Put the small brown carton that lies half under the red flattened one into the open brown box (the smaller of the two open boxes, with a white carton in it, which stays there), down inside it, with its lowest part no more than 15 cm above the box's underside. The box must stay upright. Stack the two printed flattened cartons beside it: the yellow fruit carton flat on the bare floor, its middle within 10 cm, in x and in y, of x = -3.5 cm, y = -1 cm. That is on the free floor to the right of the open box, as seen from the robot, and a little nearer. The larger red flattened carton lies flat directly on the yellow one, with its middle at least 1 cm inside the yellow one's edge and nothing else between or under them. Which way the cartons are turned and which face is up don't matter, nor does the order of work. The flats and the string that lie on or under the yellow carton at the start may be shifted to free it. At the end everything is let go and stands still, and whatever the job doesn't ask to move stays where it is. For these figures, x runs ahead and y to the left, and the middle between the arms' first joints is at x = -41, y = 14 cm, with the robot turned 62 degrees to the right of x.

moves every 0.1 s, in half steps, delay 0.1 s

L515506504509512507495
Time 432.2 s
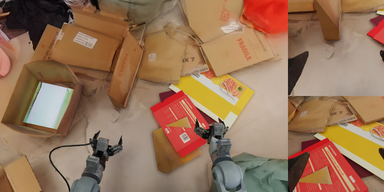C571 R574763319499557582600501501102e587706163 L462764300524559577596497472102e425689157

L529514508516524516495
L537524507517528518491
L538524509516528516494e453512541
L536526509516528516491e455514542
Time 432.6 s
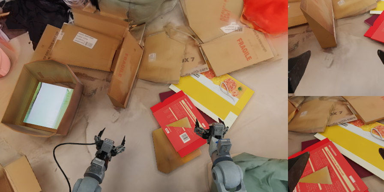C571 R574763319499557582600501501102e587706163 L468766302532552579588513455093e420690162

L536526509519528518494
L536528509519528518491
L536528509517528518494
L534528512516526516491
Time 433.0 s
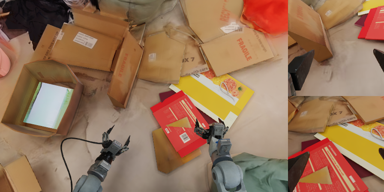C571 R574763319499557582600501501102e587706163 L476770304542546578574531441084e413694170

L536528511518528516494
L534532512518528516491
L534534514518528516494
L534534514518528516491
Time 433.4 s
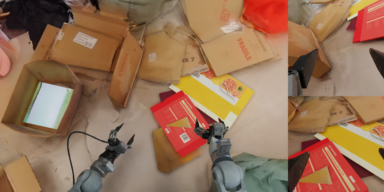C571 R574763319499557582600501501102e587706163 L484775307553541574556548433074e410699180

L534534514518528516494
L534536514518528516491
L534538516518528516494
L532538516518528514491
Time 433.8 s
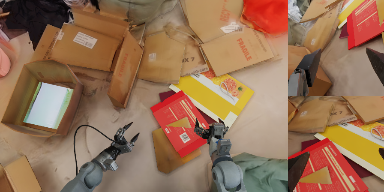C571 R574763319499557582600501501102e587706163 L493782309564538567535563431065e410704191

L533538518518530514494
L533540518518530514492
L533540518520530513494
L532542516520528513492
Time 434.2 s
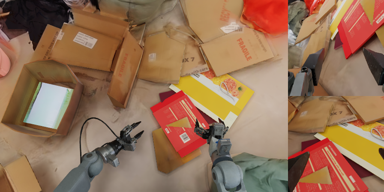C571 R574763319499557582600501501102e587706163 L501789312575535557513576436056e411710204

L533542518518528514494
L533542518518528514493e506512588
L529542520520526515495e506508592
L528548514520528517493
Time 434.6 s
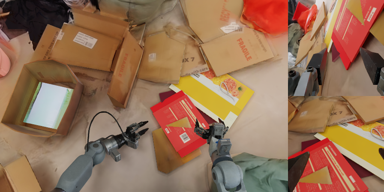C571 R574763319499557582600501501102e587706163 L508796315581536546493585447048e414713219

L528548514519528518495
L526542517516524516494
L520534515514520512500
L515530510512516511500e514496561
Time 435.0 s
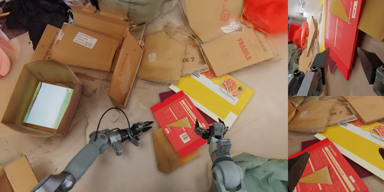C571 R574763319499557582600501501102e587706163 L514805317585539535475589462041e418715233

L507518507507508507500e502492544
L504516503505508505500
L506516503505510505500
L509514507507510505500
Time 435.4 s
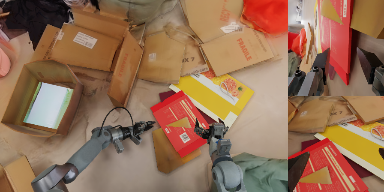C571 R574763319499557582600501501102e587706163 L516808317585541532469589467041e420714240

L509510507507508505500
L507514505505506505500
L509512505505506505500e506494529
L507510505505508505500e506492531
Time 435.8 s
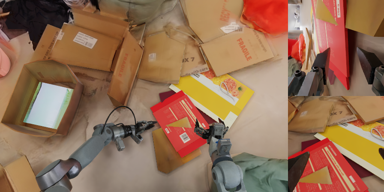C571 R574763319499557582600501501102e587706163 L518811319585543529464589473041e423714244

L502506502503506504500
hold
hold
hold
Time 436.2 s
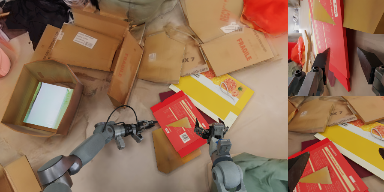C571 R574763319499557582600501501102e587706163 L518811319585544528462589475041e425714248

hold
L519510504502500498500
L538520509
L544516512
L537508517
L534504516
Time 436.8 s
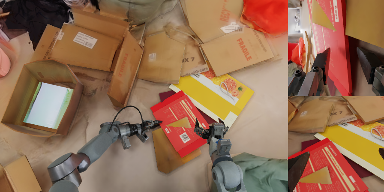C571 R574763319499557582600501501102e587706163 L526814320586543528463590475041e432715250

Re519494504 L540500515
Re521494503 L521498509502500498460e523496521
L505496505501500496460e511494519
L496502501502502498472
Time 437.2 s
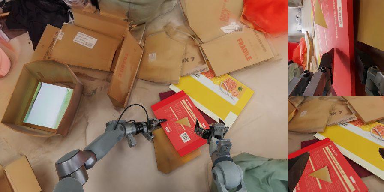C571 R574763319499557582600501501102e590706163 L532812323587540529466591476020e437715253

L496506497502502498481
R514500502493498491493 L491488495507502491483
R530502500486498484493 L491468493512504484484
R533498506485498482488e544498530 L482458484512504484487
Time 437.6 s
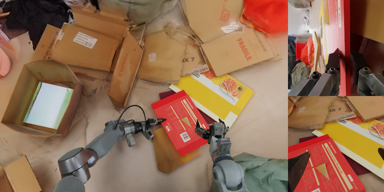C571 R577765319502562578600495502096e592706165 L532807323591530530475595482010e437715254

R527500504488498483491e547496532 L471452480513504488491
R519500504490498485494 L471452478511502488493
R516506502490498487492 L477442479509502489494
R521506503490498485493e538494531 L479432479507500489494
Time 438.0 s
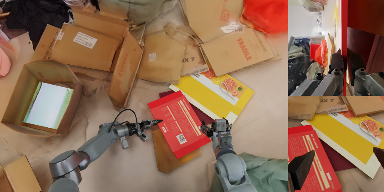C571 R582766319507568573599485504087e599705171 L527799320593522530480597488007e430714251

R524508501490498485495e581472548 L472432484505500491494
R518512502490498485492 L472438473503498494493e424472476
R518514502490498485493 L466440472503496496493
R516514502490498487495 L462446461504498497493
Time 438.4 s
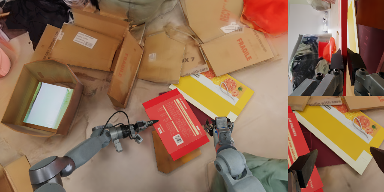C571 R587768319515572567597475506077e613700181 L518787315593518533484598491008e413709245

R514510502494498489500e552470545 L478458473
R512510500494498489493e542474545 L475460477502496498493
R514516498490498487493 L462456475502494498493
R518516502490498485495 L449456466502492498493
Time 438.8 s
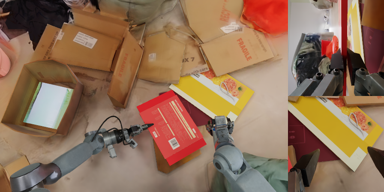C571 R591771318521575563594467508071e622695190 L510779309592517536485598492008e402703239

R512512502494498489500 L471466476
R512514500494498489493 L470466474502496500493
R516520498492498487493e527476553 L456458476502492500493
R520518501492498485495e526474561 L445458469502492500493
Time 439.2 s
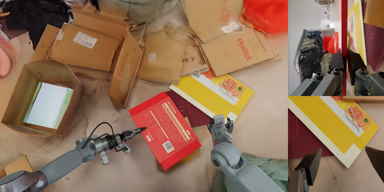C571 R594774318526576560591460511065e627692199 L501773304589517541484598492008e393696233

R514512502494500489500 L471468476
R510514503494500489493 L469466478502494498493
R512522500492498487493e508488547 L455458478502490500493
R512522500492498485495e509484555 L445460469500490502493
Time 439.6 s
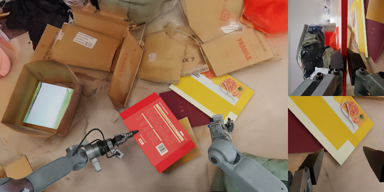C571 R597777318533576556587453513059e630689208 L492767299587518546484598492008e385687228

R514514502494500489500 L469466478
R510516503495498491494 L469464480502496498493
R512522500492498487494e500494542 L455454484502492498493e471452480
R512526498492500485500e497494553 L447454479502490500493
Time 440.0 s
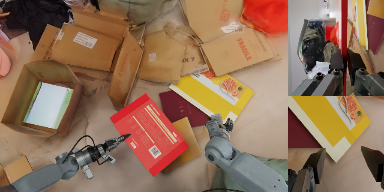C571 R600780318539575553583447515055e630687215 L484761295585518550484598492008e379679225

R506516503496500488500 L468464484502494500493
R506518501496498488494 L468462486500496500493
R510524499494498487494e491500540 L456450490502492498493
R512528498492500485495e489498550 L450448487502492500493
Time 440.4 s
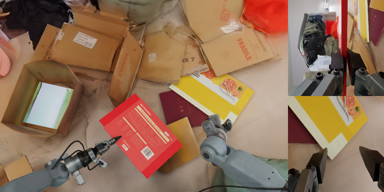C571 R603785317546574550577439518048e629687223 L473752292581518556484598491008e374667224

R509516505494500489500 L470464488
R506520503494498489494 L469460492500494500493
R510528501494498485494 L457450496500492498493
R510536499494500485500 L452448490500492500493
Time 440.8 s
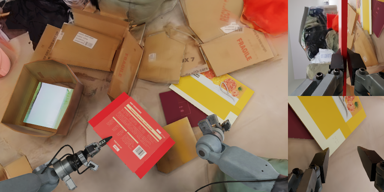C571 R605789317553571547571433521042e626688230 L464744290578519560484598490008e370655225

R508524501496500488500 L469462494
R508530499496500488495e481502541 L471462492500496498493
R508540499496498486495e472506548 L457454498500492498493
R508546503496498482500 L449450497500492500493
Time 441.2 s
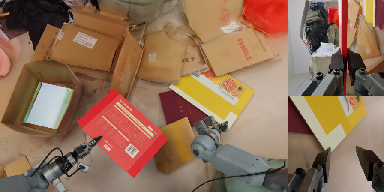C571 R606796317559567545565427524038e621691236 L455736290574519564485598489008e369643229

R510534501496500486500 L469464494
R508536499496500488500 L469466496500496500493
R510544497496500486500e463512541 L458454500500492500493
R505550495496498486500e456512546 L454452500500492500493
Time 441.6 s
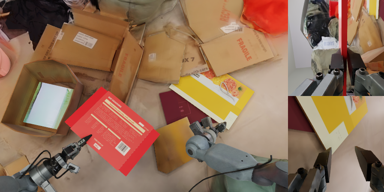C571 R608804316565563543558423525037e615695242 L446728291571519568485598489008e370632234

R509530507498496488500 L469466498
R510526503499500490492 L474472499498496500493
R504528499499500492492 L474470501
R500528498497500492495e467506529 L478472501500496498493
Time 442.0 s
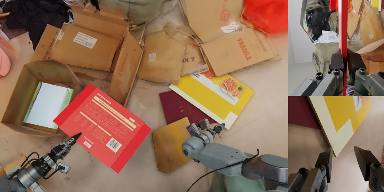C571 R609810317569558543552419527031e608697248 L439721291568519570485598488008e371623239

R504522497497500494500e470500532 L482478502
R503510510501498494500 L488482500500498500493
R504512501 L488484502
R498514498499500496500 L492486501500498498493
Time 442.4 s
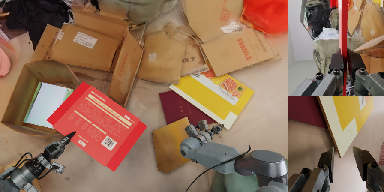C571 R610813317571556543549417527030e603698251 L436718291567519572485598487008e372619241

R498512498e479498523 L492486501
R498512500497498496500e479494527 L492486501
R501506508 L490486503500498500493e500486488
R500506502 L494490503e498490484
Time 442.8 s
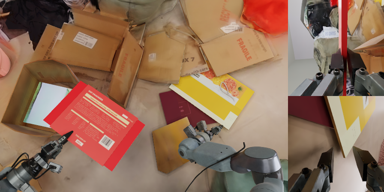C571 R610815316572555542547417528030e600698254 L434716292566520573486598486008e373617242

R498504500 L500492502
R496504499e491498509 L502494500
R496504499e491498509 L502496500
R497500504 L502496502
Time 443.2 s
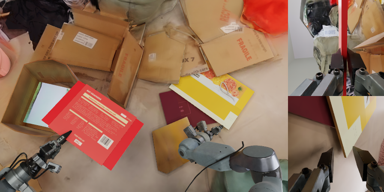C571 R611816316572555542547416529030e599698255 L433716292565520573486598486008e373616240

L502496502
L502496502
L502496502
L502496502
L502496502
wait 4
R517512510502500498500
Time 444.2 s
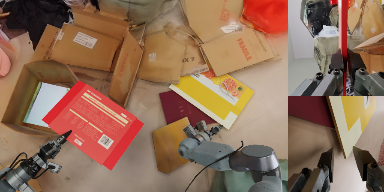C571 R610816316572555543547416529030e598698255 L433715292565520573486598486008e373616240

R535524518503500496500
R549518522503502494500
R552510523501502494500
R550502530503500494500
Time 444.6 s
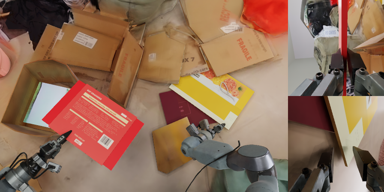C571 R618820321573553543545415527030e596699256 L433715292565519573486598486008e373616240

R550498530503500496500
R532498516502500498469
R515496508502500498469
R504500501500500500477e494494513
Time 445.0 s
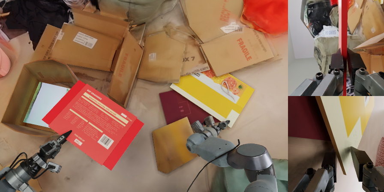C571 R624819324574551544543414526021e595699257 L433715292565519573486598486008e373616240

R502502500500500502479e494492515
R493502477500500500479
R484500454500500500479
R474504429497500504490
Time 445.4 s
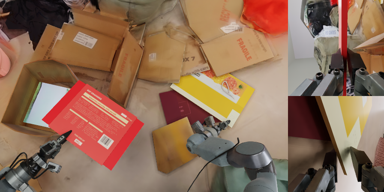C571 R623818322574549545542413525021e596698257 L433715292565519573486598487008e373616240

R473504417495502505490
R475508435495502505490
R468504440493500509490
R465490436493500509490
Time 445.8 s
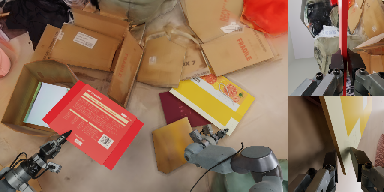C571 R618817311573552544544414527020e601697254 L433715292565519573486598487008e373616240

R468492442493500509490
R457480447492496513490
R450460444490494515490
R431444453488488518490
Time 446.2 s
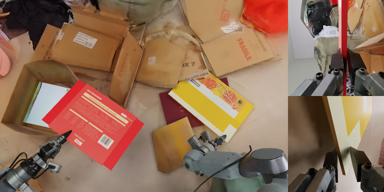C571 R612812301569558543549419531019e609692254 L433715292565519573486598487008e373616240

R419434468489484520490e543442517
R422418488490480517490e538432527
R428408504492476513482
R439396512491474509483
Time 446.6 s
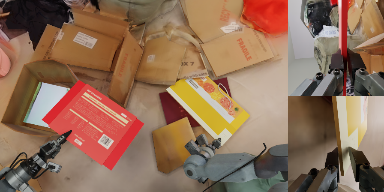C571 R598796298557568547552427544016e618679256 L433715292565519573486598487008e373616240

R447388513491472507484
R457382514493472505486e532402526
R461382507492474503487e524398529
R464382505492476499487
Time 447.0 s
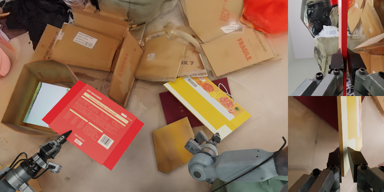C571 R589773302546572552544431557012e624660261 L433715292565519573486598487008e373616240

R468382502492476497490
R470380504494478497490e473352558
R474378505494480497490e460336550
R490378503492486501491
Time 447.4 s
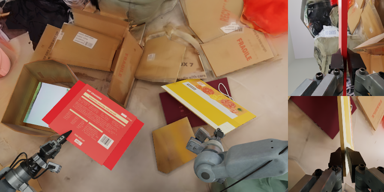C571 R584750302540574553533434567008e623632266 L433715292565519573486598487008e373616240

R506376503493492505492
R525380503489494512495e484280413
R540380509488494514495e481276361
R547416532506488511495
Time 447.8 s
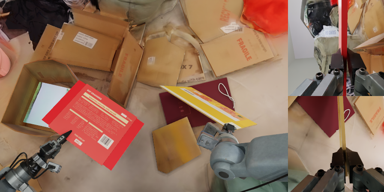C571 R586729302531583547534444576005e621598256 L433715292565519573486598487008e373616240

R543458547520482513495
R530508526522482511495e510490470
R519526524529482504495e494514529
R512542515528482498495
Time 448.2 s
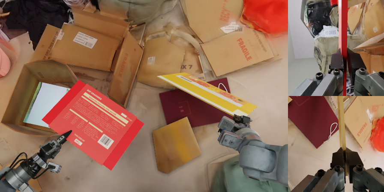C571 R590724313516573567526432568005e624589243 L433715292565519573486598487008e373616240

R507550507524486501495
R503540506516490502495
R503532506512494500495
R499522510514494500495
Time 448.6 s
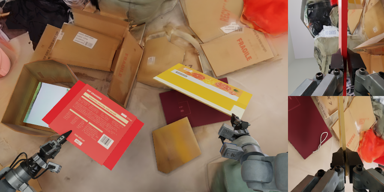C571 R590731315510563577520423560005e627601250 L433715292565519573486598487008e373616240

R499520506512494500495
R499516506508496501495
R499514508508498501495
R497510510510496501495
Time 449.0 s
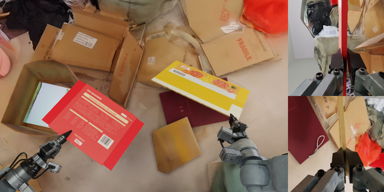C571 R590735316507558581518419556005e629609254 L433715292565519573486598487008e373616240

R497510506508496501495
R499510506508498499495e514534496
R499504506506498499495e513524492
hold
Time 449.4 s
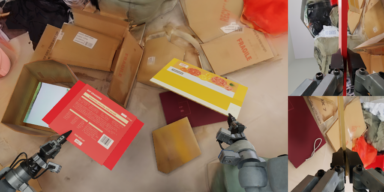C571 R589737317505554584516417553005e630614254 L433715292565519573486598487008e373616240

R499496504
R500496502
R500496502
R498496502
R499496504
R499496504
R498496502
R498496502
R498496502
R498496502
R498496502
R498496502
R498498502
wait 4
R476498483508490501495
R453496464518478502495
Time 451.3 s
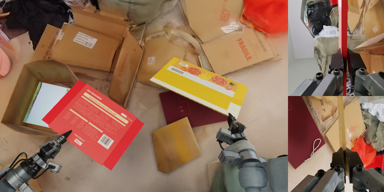C571 R587735317502550587514414549005e632617253 L433715292565519573486598487008e373616240

R464508456510484501495e522550485
R466512458508484499495e527552472
R450502460516478500496
R461506465512482500495
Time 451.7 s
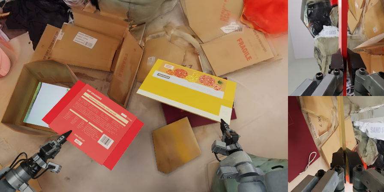C571 R576734309488539591508409541005e635627251 L433715292565519573486598487008e373616240

R461510463508482501495e519540473
R446502461512474500495e522542465
R463506465508482501495
R459508467508480501495
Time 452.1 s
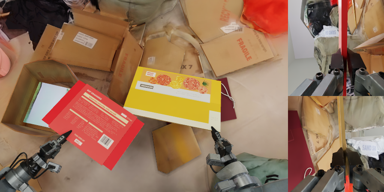C571 R566734301474533591503406535005e637635248 L433715292565519573486598487008e373616240

R445502463512474502495e506532487
R456506470508478501495e514524470
R466512472506480501495
R449510466510470503495
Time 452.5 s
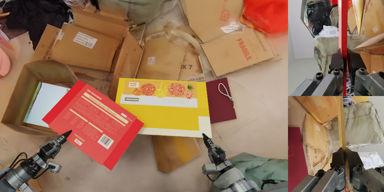C571 R554734294457525587500404528005e638641246 L433715292565519573486598487008e373616240

R462508475506478501495e506518487
R466514474506478501495e511518474
R456514470508474503495
R465514478504480501495
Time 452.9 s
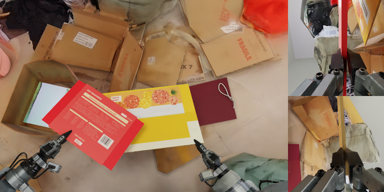C571 R544736287441519578497402521005e638645246 L433715292565519573486598487008e373616240

R461514479504480501495e498518500
R446516471506472501495e496524503
R459516479504478501495
R453520484502482498495
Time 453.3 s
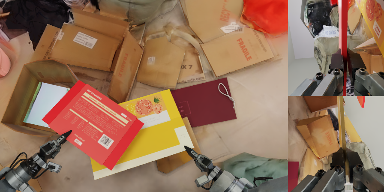C571 R534738282428516568495402517005e635649249 L433715292565519573486598487008e373616240

R441524480499480496495
R436522476498480498495e483522522
R458514485498486498495e495514505
R467512494496492499495
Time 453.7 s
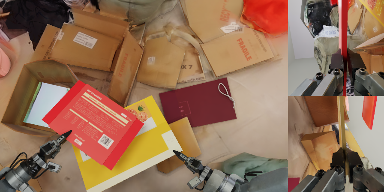C571 R523742277421518558491402517005e632653254 L433715292565519573486598487008e373616240

R466514499494494499495
R463514497494494499495
R471512496496494499496
R475508497496496499495
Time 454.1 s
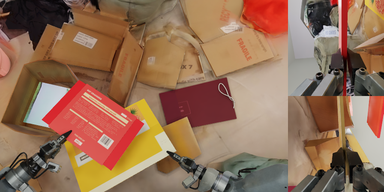C571 R517745277419520555489403520005e630654256 L433715292565519573486598487008e373616240

R482508498e500504500
R481504496496498499495e501504496
R486504498
R484502498498496500495
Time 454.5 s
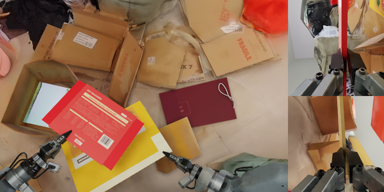C571 R514747277418523553487403522005e629655258 L433715292565519573486598487008e373616240

R483506496
R490504497498498498496
R494504499
R496500499
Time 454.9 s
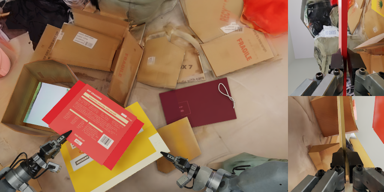C571 R512748276418524552487404523005e628656259 L433715292565519573486598487008e373616240

hold
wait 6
R472510500500498498496
R443520498499496494496
R429518497499494494495
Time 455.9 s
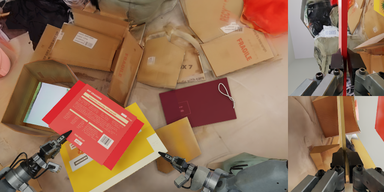C571 R506750276418526550484404523005e625658261 L433715292565519573486598487008e373616240

R455510498
R456514502502494498496e485524506
R444528507501494494496e475532511 Le496500484
R435528513503494494496 Le496500482
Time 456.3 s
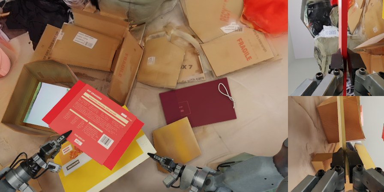C571 R495755276417530547479405523005e619663266 L433715292566519573486598487008e373616239

R459518508501494496496
R466526515503492496496
R459540526505490493496e469526512
R450542531507490493496e465530513
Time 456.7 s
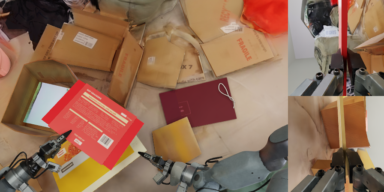C571 R485761278415532542474406519005e611668270 L433715292565519573486598487008e372616238

R465544543511486494496
R477544554516480496496
R492540558516486496496 Le496502486
R498540559516486498496 Le496500484
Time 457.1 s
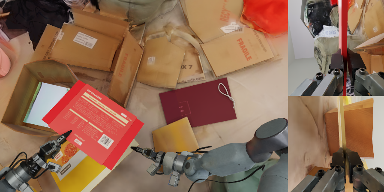C571 R479769286412532535469405508005e604671274 L433715292566520573486598486008e372616237

R499544555518482498496
R505544554516484496496
R512554543509490495496
R515564534507492493496e484536488
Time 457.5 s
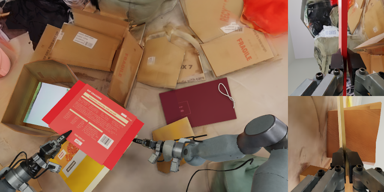C571 R479777294409530527467406496005e598674276 L433715292565519573486598487008e372617236

R514560526503494494496e490536485
R517554524499502492496 L514526498495492495494
R520560517494504489495 L528552498491486491494
R523568509492504485495 L536562495490484489494
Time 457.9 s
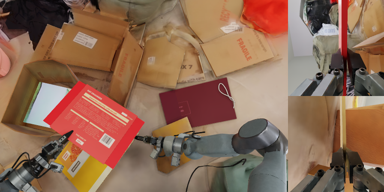C571 R481788297410535525463407497006e595679275 L436720292562520576490598483008e371622235

R517548506494502489494 L520540497495488493494
R516548500492504489493e500520486 L518544498493488493494
R518562500490504485493e500524484 L520560501491486493494
R522570499488504483492 L528566496489484491494
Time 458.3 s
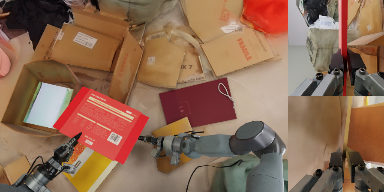C571 R483799297413543525456410503010e594682273 L441731292556520580498597477008e369634232

R516548502492502489491 L514544498493490495494
R512540502497502490489 L514544498493492495494
R512546502494502489489 L514562500491488495494
R512550502492502489488 L520568501491486493494
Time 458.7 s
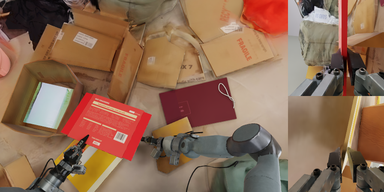C571 R485807298416550524451413508013e592686272 L445742292550523584505596471008e370647230

R510536501497500492490e500520484 L510544503496492497494
R510536501497500492490e502522482 L504546503496494501494
R512544500493502491490 L503562504496494501494
R512550500492502489490 L508570503494494499494
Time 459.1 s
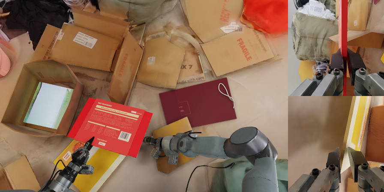C571 R485814297419554522447416511015e590689270 L448754292546526585509594467008e371658227

R508536503497500492490 L501548504496496501494
R504518503497500496514 L495546505498496502494
R500510502497500496511e505510489 L493562505499496504494
R496506503498500498508e508510487 L495566505499498506494
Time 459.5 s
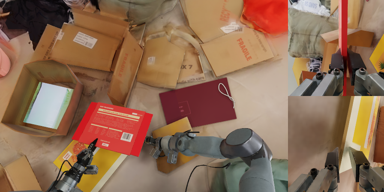C571 R485819297421557520444418513024e589691269 L448766292543528586509593464008e374668225

R512500502497502496500 L487566506499498510494
R532502498499502490500 L483568508498496512494
R536500497499502490500 L485562506498496512494
R535494491496500486500 L481560509500494514494
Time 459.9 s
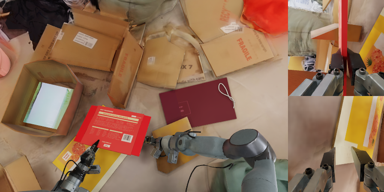C571 R489819297423561520441421515025e592689269 L447779293539533586503593463008e378677224

R541490490495500480500 L475566509500494518494
R537486493496500482500e535466507 L475558509500496516494
R527464490493504481500e543454508 L469554512500496518494e520532483
R525442493491508477500 L465558513503496520494e522534483
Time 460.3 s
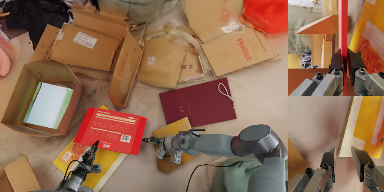C571 R498817295434573519430431518025e598681272 L443791294533537587493593463008e383684223

R513428494491508481500 L463556509503496520494
R531444490497500478474 L473564496492498515494
R551460487500494472474 L484568488485500510494
R547474492501496476484 L490554487487500506493
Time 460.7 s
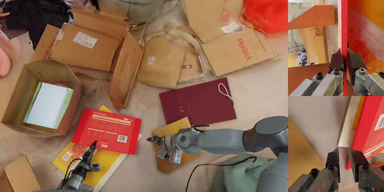C571 R505807295448584518419446521000e604668275 L439803294528543586485590460008e386690221

R547474492499496476500 L490558487487500506493
R565478489500494468500 L492562489485500506493
R548482498501496478500 L493548491487498506490
R547490492499494478500e501476506 L494522499494498503513
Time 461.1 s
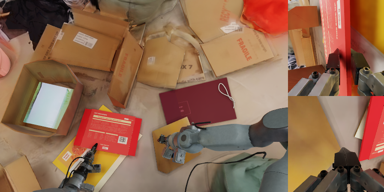C571 R516802293463591516410460518000e605659279 L439812293527550582483587453016e389693222

R569496489500494468500 L494512503496498503511
R548496496501496476500 L495508505498500502508
R545498492501496478500 L492500487498500502505
R567500491500494470500 L486498470
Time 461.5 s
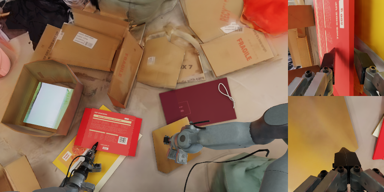C571 R528802292481597516403479515000e603654281 L438813293526552582482586452026e389693222

R556498493501496476500 L486498468
R554498497501496476500 L485494462494500503500
R569500491500494470500 L482486456490500503500
R554500495501494478500 L487490461492500501500
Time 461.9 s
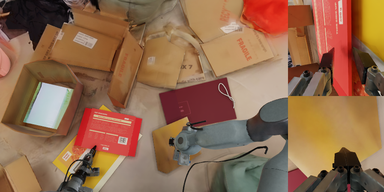C571 R542802290500599516401499511000e599652284 L435812286525555580480584449028e386689221

R550500493501494478500e490504503 L495466480496500501512
R562500496500496470500e485508506 L497440494498500500512
R550502493501496476500 L497442496500500500509e469452494
R546506498501496476500 L505470495e487478490
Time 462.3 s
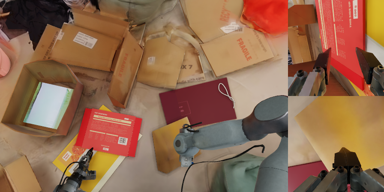C571 R553802289516597517401515507000e595652286 L434803284525556579480583448039e381682221

R554510495500496472500 L501494496
R542510496501496476500e482530500 L496500499
R534514497501498480500e495538493 L496502499
R524518497500500484500 L496502499
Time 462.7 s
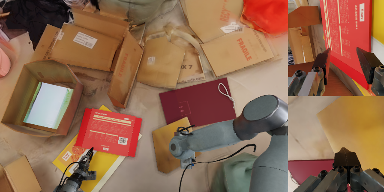C571 R562804288533593518405532504000e590656287 L435802284526556579481583448040e380680220

R518518500500498488500 L494502499
R516514502501498490500 L496502499
R520512501501498490500e510530487 L496502499
R518510502501498490500e516534484 L496502499
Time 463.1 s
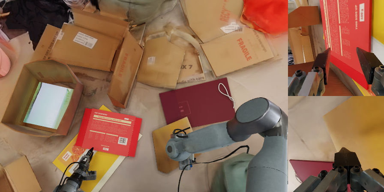C571 R565806288539590519408539501000e588661286 L435802284526556579481583448040e380680220

R518512496499502492500 L496502499
R514512500501500492500 L496502499
R510508503501500494500 L496502499
R508504501e509512491 L496500499
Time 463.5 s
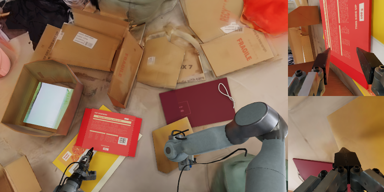C571 R567808287543588519410543501000e589665284 L435802284525556579480583448040e380680220

R508500501e513508492
R506502499
R504500501
R506500501
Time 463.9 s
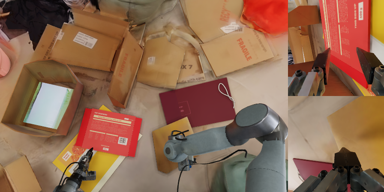C571 R568808288543588519410544502000e589666284 L435802284525556579480583448040e380680220

R506500501
R506500501
R506500501
R506500501
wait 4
L526494515498504500508
L552488529496510501508
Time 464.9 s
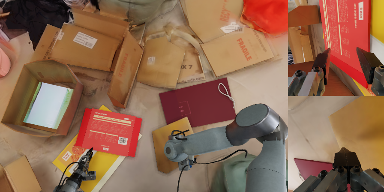C571 R568808288544588519410544502000e590666284 L436802284525557578479582447042e379679221

L568480541498514498506
L546484528498510498500
Re513510490 L550490513498514498500
Re515512490 L567496503496524499500
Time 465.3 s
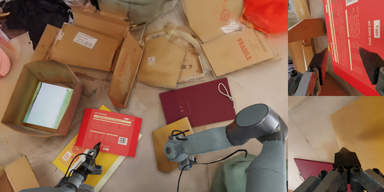C571 R569808288544588519410545501000e590667283 L447799289533559574474581447047e379678225

L570494507496524499500
R496500501 L564494499498526498500
L571496485497530496500
L549500485498522498500
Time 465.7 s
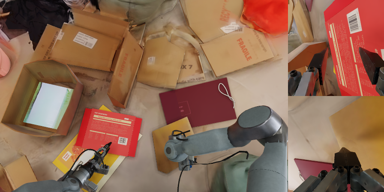C571 R568808288544588519410544502000e592668282 L462799288548560564465580451047e379678228

R506514501 L550500485498524498500
R512528500 L563502475496532497500
R512524500 L547500486497522496500
R512518502e512516486 L544502484500524498500e504508503
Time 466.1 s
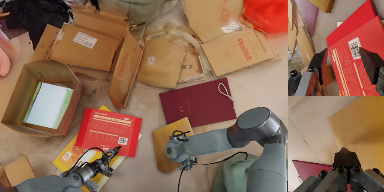C571 R570812288544588519410544502000e592670281 L472798284559560554459580456047e380679231

R511516505e516516486 L559504470498534498500e507512507
R510512501 L539502487498520498500
R506508503 L541502487499522496500
R507508505 L559504470497532496500
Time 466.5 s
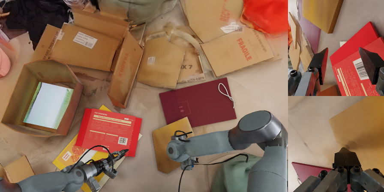C571 R572814289544588519410544502000e593672280 L482799278570559540452580464047e381681233

R506506501 L540502485498522498500
R506504501 L541502488500522498500
R508506503 L555506474498532498500
R508504503e513506490 L543502486498522498500
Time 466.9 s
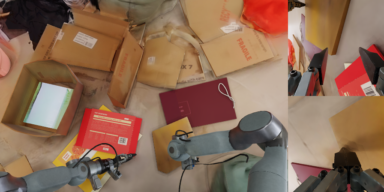C571 R573815289544588519410544502000e594672279 L493800273578559523447580473047e384684237

R511502505e515506490 L541504490500522498500
R513502504 L556512478498532498500
R511502505 L547506492498522498500
R510502503 L536516499500520500500
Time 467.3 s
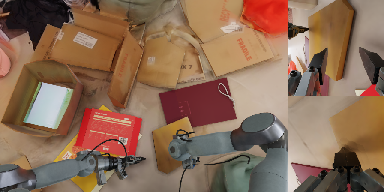C571 R573815289543588519410544502000e596673278 L503800270581557509445581481047e389689243

R508502503 L541528487498526500500
R508502503 L546524494498524498500
R508502503 L530524500498520500500
R508502503 L520524499500516500500
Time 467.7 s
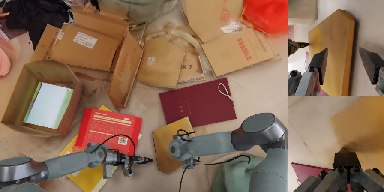C571 R573815289543588519410544502000e596673278 L511805267582557494443581489047e396694248

R508502503 L516518502500512500500e526520511
R508502503 L512518498498508500500
R508502503 L512512502500506500500
R508502503 L510512499500508500500
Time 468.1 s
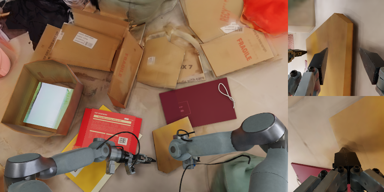C571 R574815289543588519410544502000e596673278 L514808266582557488442581492047e401698250

R508502503 L512510500500508500500
R506502503 L512510498500506500500
R506502503 L510508499500506500500
R508502503e509504493 L504506499e511500519
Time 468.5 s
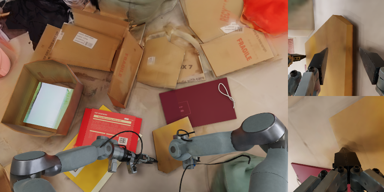C571 R574815289543588519410544502000e596673278 L516810266581556484442582495047e404699252

R508502503e509504493 Le506498515
R506502501
R504502501
R504502501
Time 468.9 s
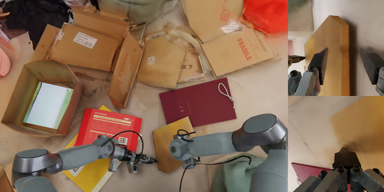C571 R574815289543588519410544502000e597673277 L516810266581556484442581495047e405700254

R504502501
R504502501
R504504501
R504504501
R504502501
R504502501
R504502501
R504502501
R506504501 L510514501
R506504501 L519526504
R506504503 L527522508
R506504503 L526516513
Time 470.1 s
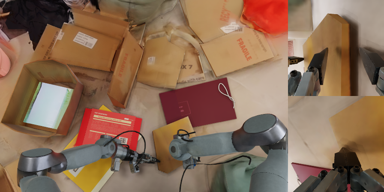C571 R574815289544588519410544502000e597674277 L520813267581556483443582495047e409702255

R506504503 L530504516499500494500
R508502503 L535496520500500488500
R508502503 L524492517500502486500
R510502503 L518486512500502486500e527504521
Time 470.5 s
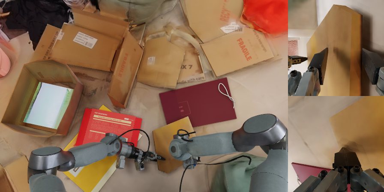C571 R574815290544588519410544502000e597673277 L528811269585549482450586496047e414704257

R511500505 L510472511501502490460e503490520
R515498504 L505456505501502492460
R515488504 L509450507501500494464
R511476505 L511458505502500500474
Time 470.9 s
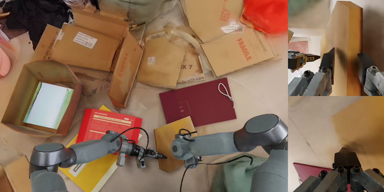C571 R577814290544588519410544502000e599671277 L530803271588543482455589496024e414703259

R511454507 L508468503500500500477
R513438504 L504476503500500500479
R511440505 L500486502500500502481
R511424505500500502530 L500466502500500500481e480476513
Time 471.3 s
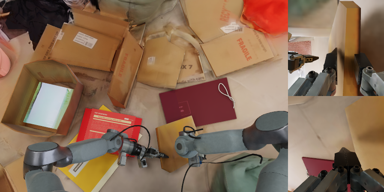C571 R580804292544588519411545502000e604663277 L531798272588544482455589497019e411700260

R515402506500500502530 L503446504500500500482e470466516
R507436505500500502523 L504460501
R494480499498498502507e499478508 L510478499
R495500495e491492509 L504496497
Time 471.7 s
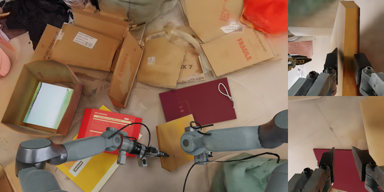C571 R582792292544588518410544502028e609655277 L531792272588544482455589497019e407696262

R496498501
hold
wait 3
L486482504491486505490
L473464506481474511490
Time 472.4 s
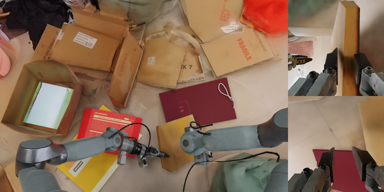C571 R582791292543588519410544502029e609654278 L531791273588545485453588492019e404695260

L466450503479472509490
L472442502479472507490
L468440504479472509490
L466438505479472509490
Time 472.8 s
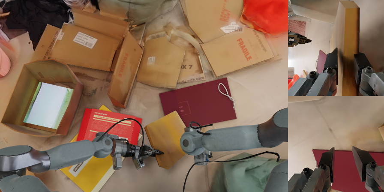C571 R582791292543588519410544502029e609654278 L522782276586552497450580467019e392686254

L465432507481472507490
L461430507481472509490
L455426512479470509490
L455416514480470505490
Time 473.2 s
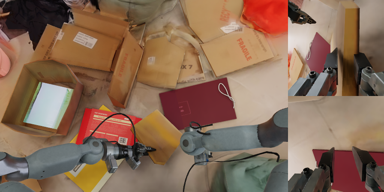C571 R582791292543588519410544502029e609654278 L512770279581558508455569444018e381672247

L448410519482472504490
L444406522480472505490
L445398528484474502490
L449394529488476500490
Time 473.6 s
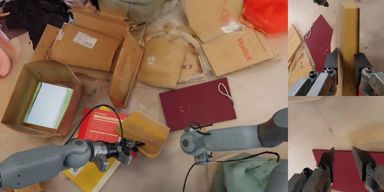C571 R582791292543588519410544502029e609654278 L499752284576563516468558425018e373654239

L449394529490480501490
L451394529492484503490
L454392532494486501490
L454394532494486501490
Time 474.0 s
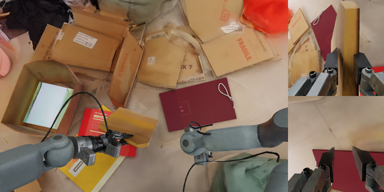C571 R582791292543588519410544502029e609654278 L487731290572566521478550416018e369633229

L450396535494486503490
L450394537494486503490e515404444
L447396539496486503490e521406445
L444404536494486503490
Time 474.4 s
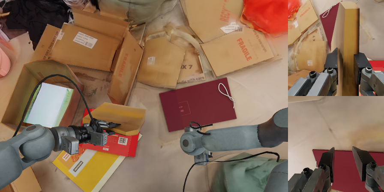C571 R582791292543588519410544502029e609654278 L478713297569568524487545412018e371617218

L437408539494484503490
L431408545497482504490
L420418551495478505490
L414424554494476503490
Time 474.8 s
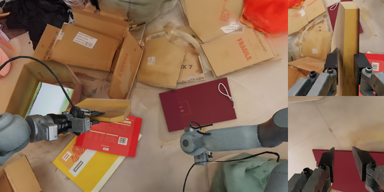C571 R582791292543588519410544502029e609654278 L463693304564571529500537407018e376603205

L418450549496478503490
L425472542496480503490e517474488
L430482536494478501490e513476494
L449488527496484503490
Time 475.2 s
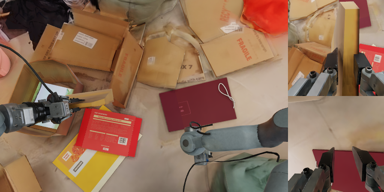C571 R582791292543588519410544502029e609654278 L447686313559573535515533407018e380598200

L449490523498484500490
L436490523498480498490
L423492526498474498490
L448494519500482498490
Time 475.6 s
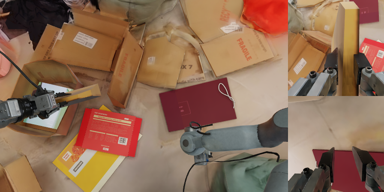C571 R582791292543588519410544502029e609654278 L436684317554573541528531409018e382596198

L448494517502482498490
L436490521501476496490
L425490524500474498490
L425492524499474496490
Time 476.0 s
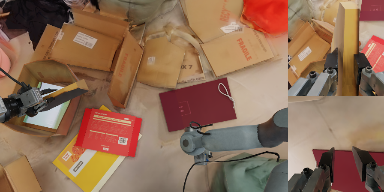C571 R582791292543588519410544502029e609654278 L426683320550572548540530413018e383594196

L425492524501472496490
L424494520499472496490
L426494520499474496490
L424494522499474496490
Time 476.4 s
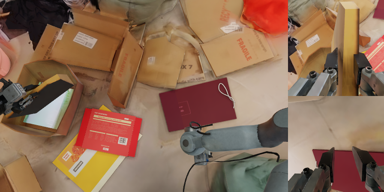C571 R582791292543588519410544502029e609654278 L410682324542571557559527423018e384593194

L426494522499474496490
L425494524499474496490e501492508
L425496526497474496490e500494512
L427500524496476497490
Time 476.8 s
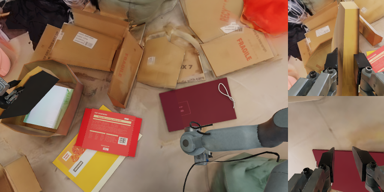C571 R582791292543588519410544502029e609654278 L395682329533571562573523436018e384593195

L454496518500486498490
L460500515500488498490
L462504515497488496490
L462506515498488498490
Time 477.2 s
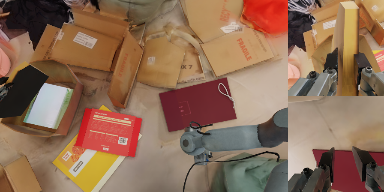C571 R582791292543588519410544502029e609654278 L387683332529571564580519443018e383594197

L470502514498490498490
L475500511500494498490
L479498509500496500490
L481500507500494500490
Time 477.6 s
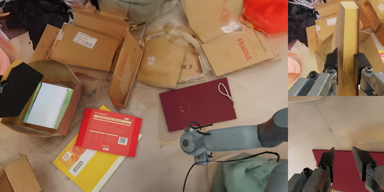C571 R582791292543588519410544502029e609654278 L382684333526572565583518447018e382595199

L483500508500494498490
L483500508
L483500506498496500490
L487498506
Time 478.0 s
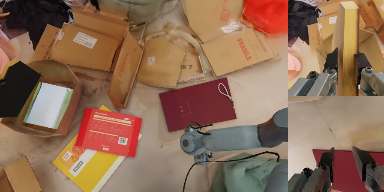C571 R582791292543588519410544502029e609654278 L379685334525572564585516450018e381595200

L495496505
L496498503
L496498503
L496498503
L496498503
L496496503
L496496503
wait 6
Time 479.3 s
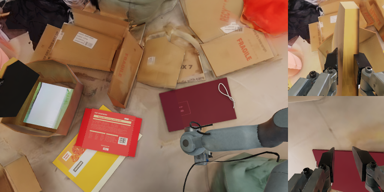C571 R582791292543588519410544502029e609654278 L378684335524572565585516450018e380596202

L499530506496500499490
L498558514492500499490
L498574514490500499490
L497544510
L497544510494500499490
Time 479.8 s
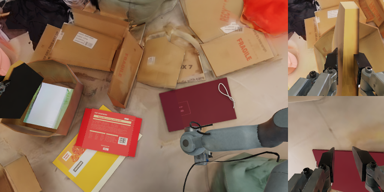C571 R582791292543588519410544502029e609654278 L378695338525575561585513449018e377601208

L496558517490500499490
L498572518488500500490
L496540513494500499490
L496540513494500499490
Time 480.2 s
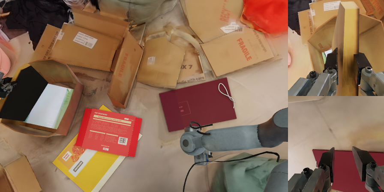C571 R582791292543588519410544502029e609654278 L378707340526579556585509448018e373608215

L495556521490500499490
L501572522486500498490
L496540515492500499490
L494538517494500499490
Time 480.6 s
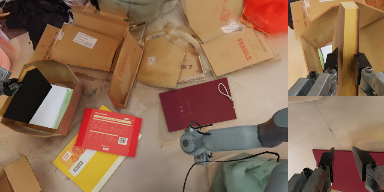C571 R582791292543588519410544502029e609654278 L378718344526583550585504448018e371617222

L495556521490500499490
L501570522486498498490
L496538517492498499490
L496536517496500499490
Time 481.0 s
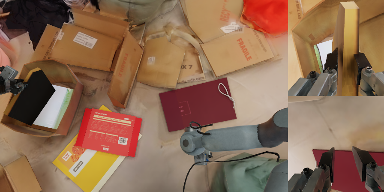C571 R582791292543588519410544502029e609654278 L377729348527586544585500448018e369629228

L494556517492500499490
L502574518488500498490
L498538514494498499490
L496526515
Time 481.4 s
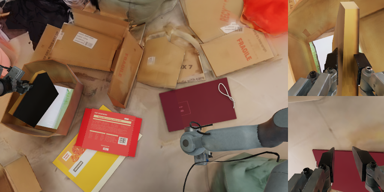C571 R582791292543588519410544502029e609654278 L377741350527588538585496448018e369641233

L495538511498500500490
L503544504
L500530502
L496512501500498500514
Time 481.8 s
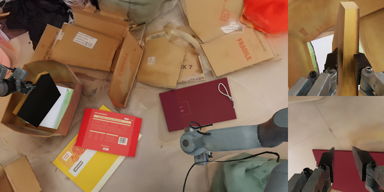C571 R582791292543588519410544502029e609654278 L376747352527589537585496448018e370646236

L500506498500500500513
L502500498500500500533
L501498494498500500525
L499482492498500500520
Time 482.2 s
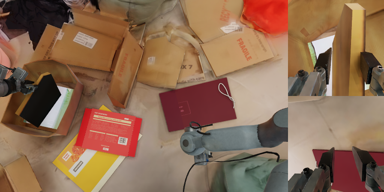C571 R582791292543588519410544502029e609654278 L376747352527589538586496448049e370645235

L499466492498502500508
L497442492
L499428492
L497414490
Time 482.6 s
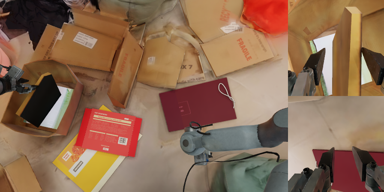C571 R582791292543588519410544502029e609654278 L375737350527589537585496448055e369640233

L498408486
L501444492
L504484499
L507506495
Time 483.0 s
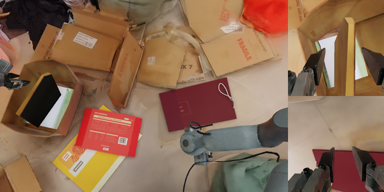C571 R582791292543588519410544502029e609654278 L374725349527589537585496448055e369633230

L503504496
L501502496
L502504498
L502504498
L503504496
L501502496
L502502498
L502504498
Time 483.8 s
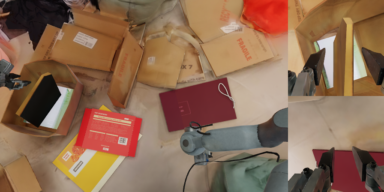C571 R582791292543588519410544502029e609654278 L374725349527589537585496448055e369633230

L502504498
hold
hold
L502502498
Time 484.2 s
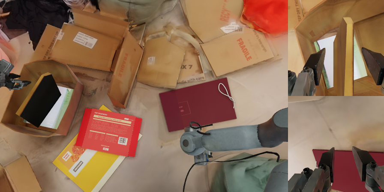C571 R582791292543588519410544502029e609654278 L374725349527589537585496448055e369633230

hold
hold
hold
hold
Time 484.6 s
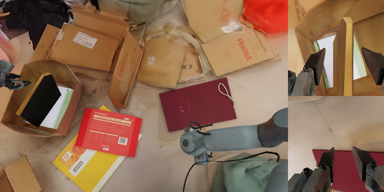C571 R582791292543588519410544502029e609654278 L375725349527589537585496448055e369633230

hold
hold
hold
hold
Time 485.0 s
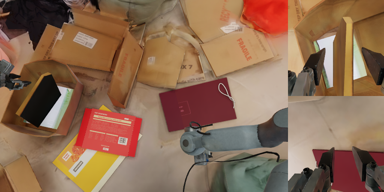C571 R582791292543588519410544502029e609654278 L374725349527589537585496448055e369633230

done
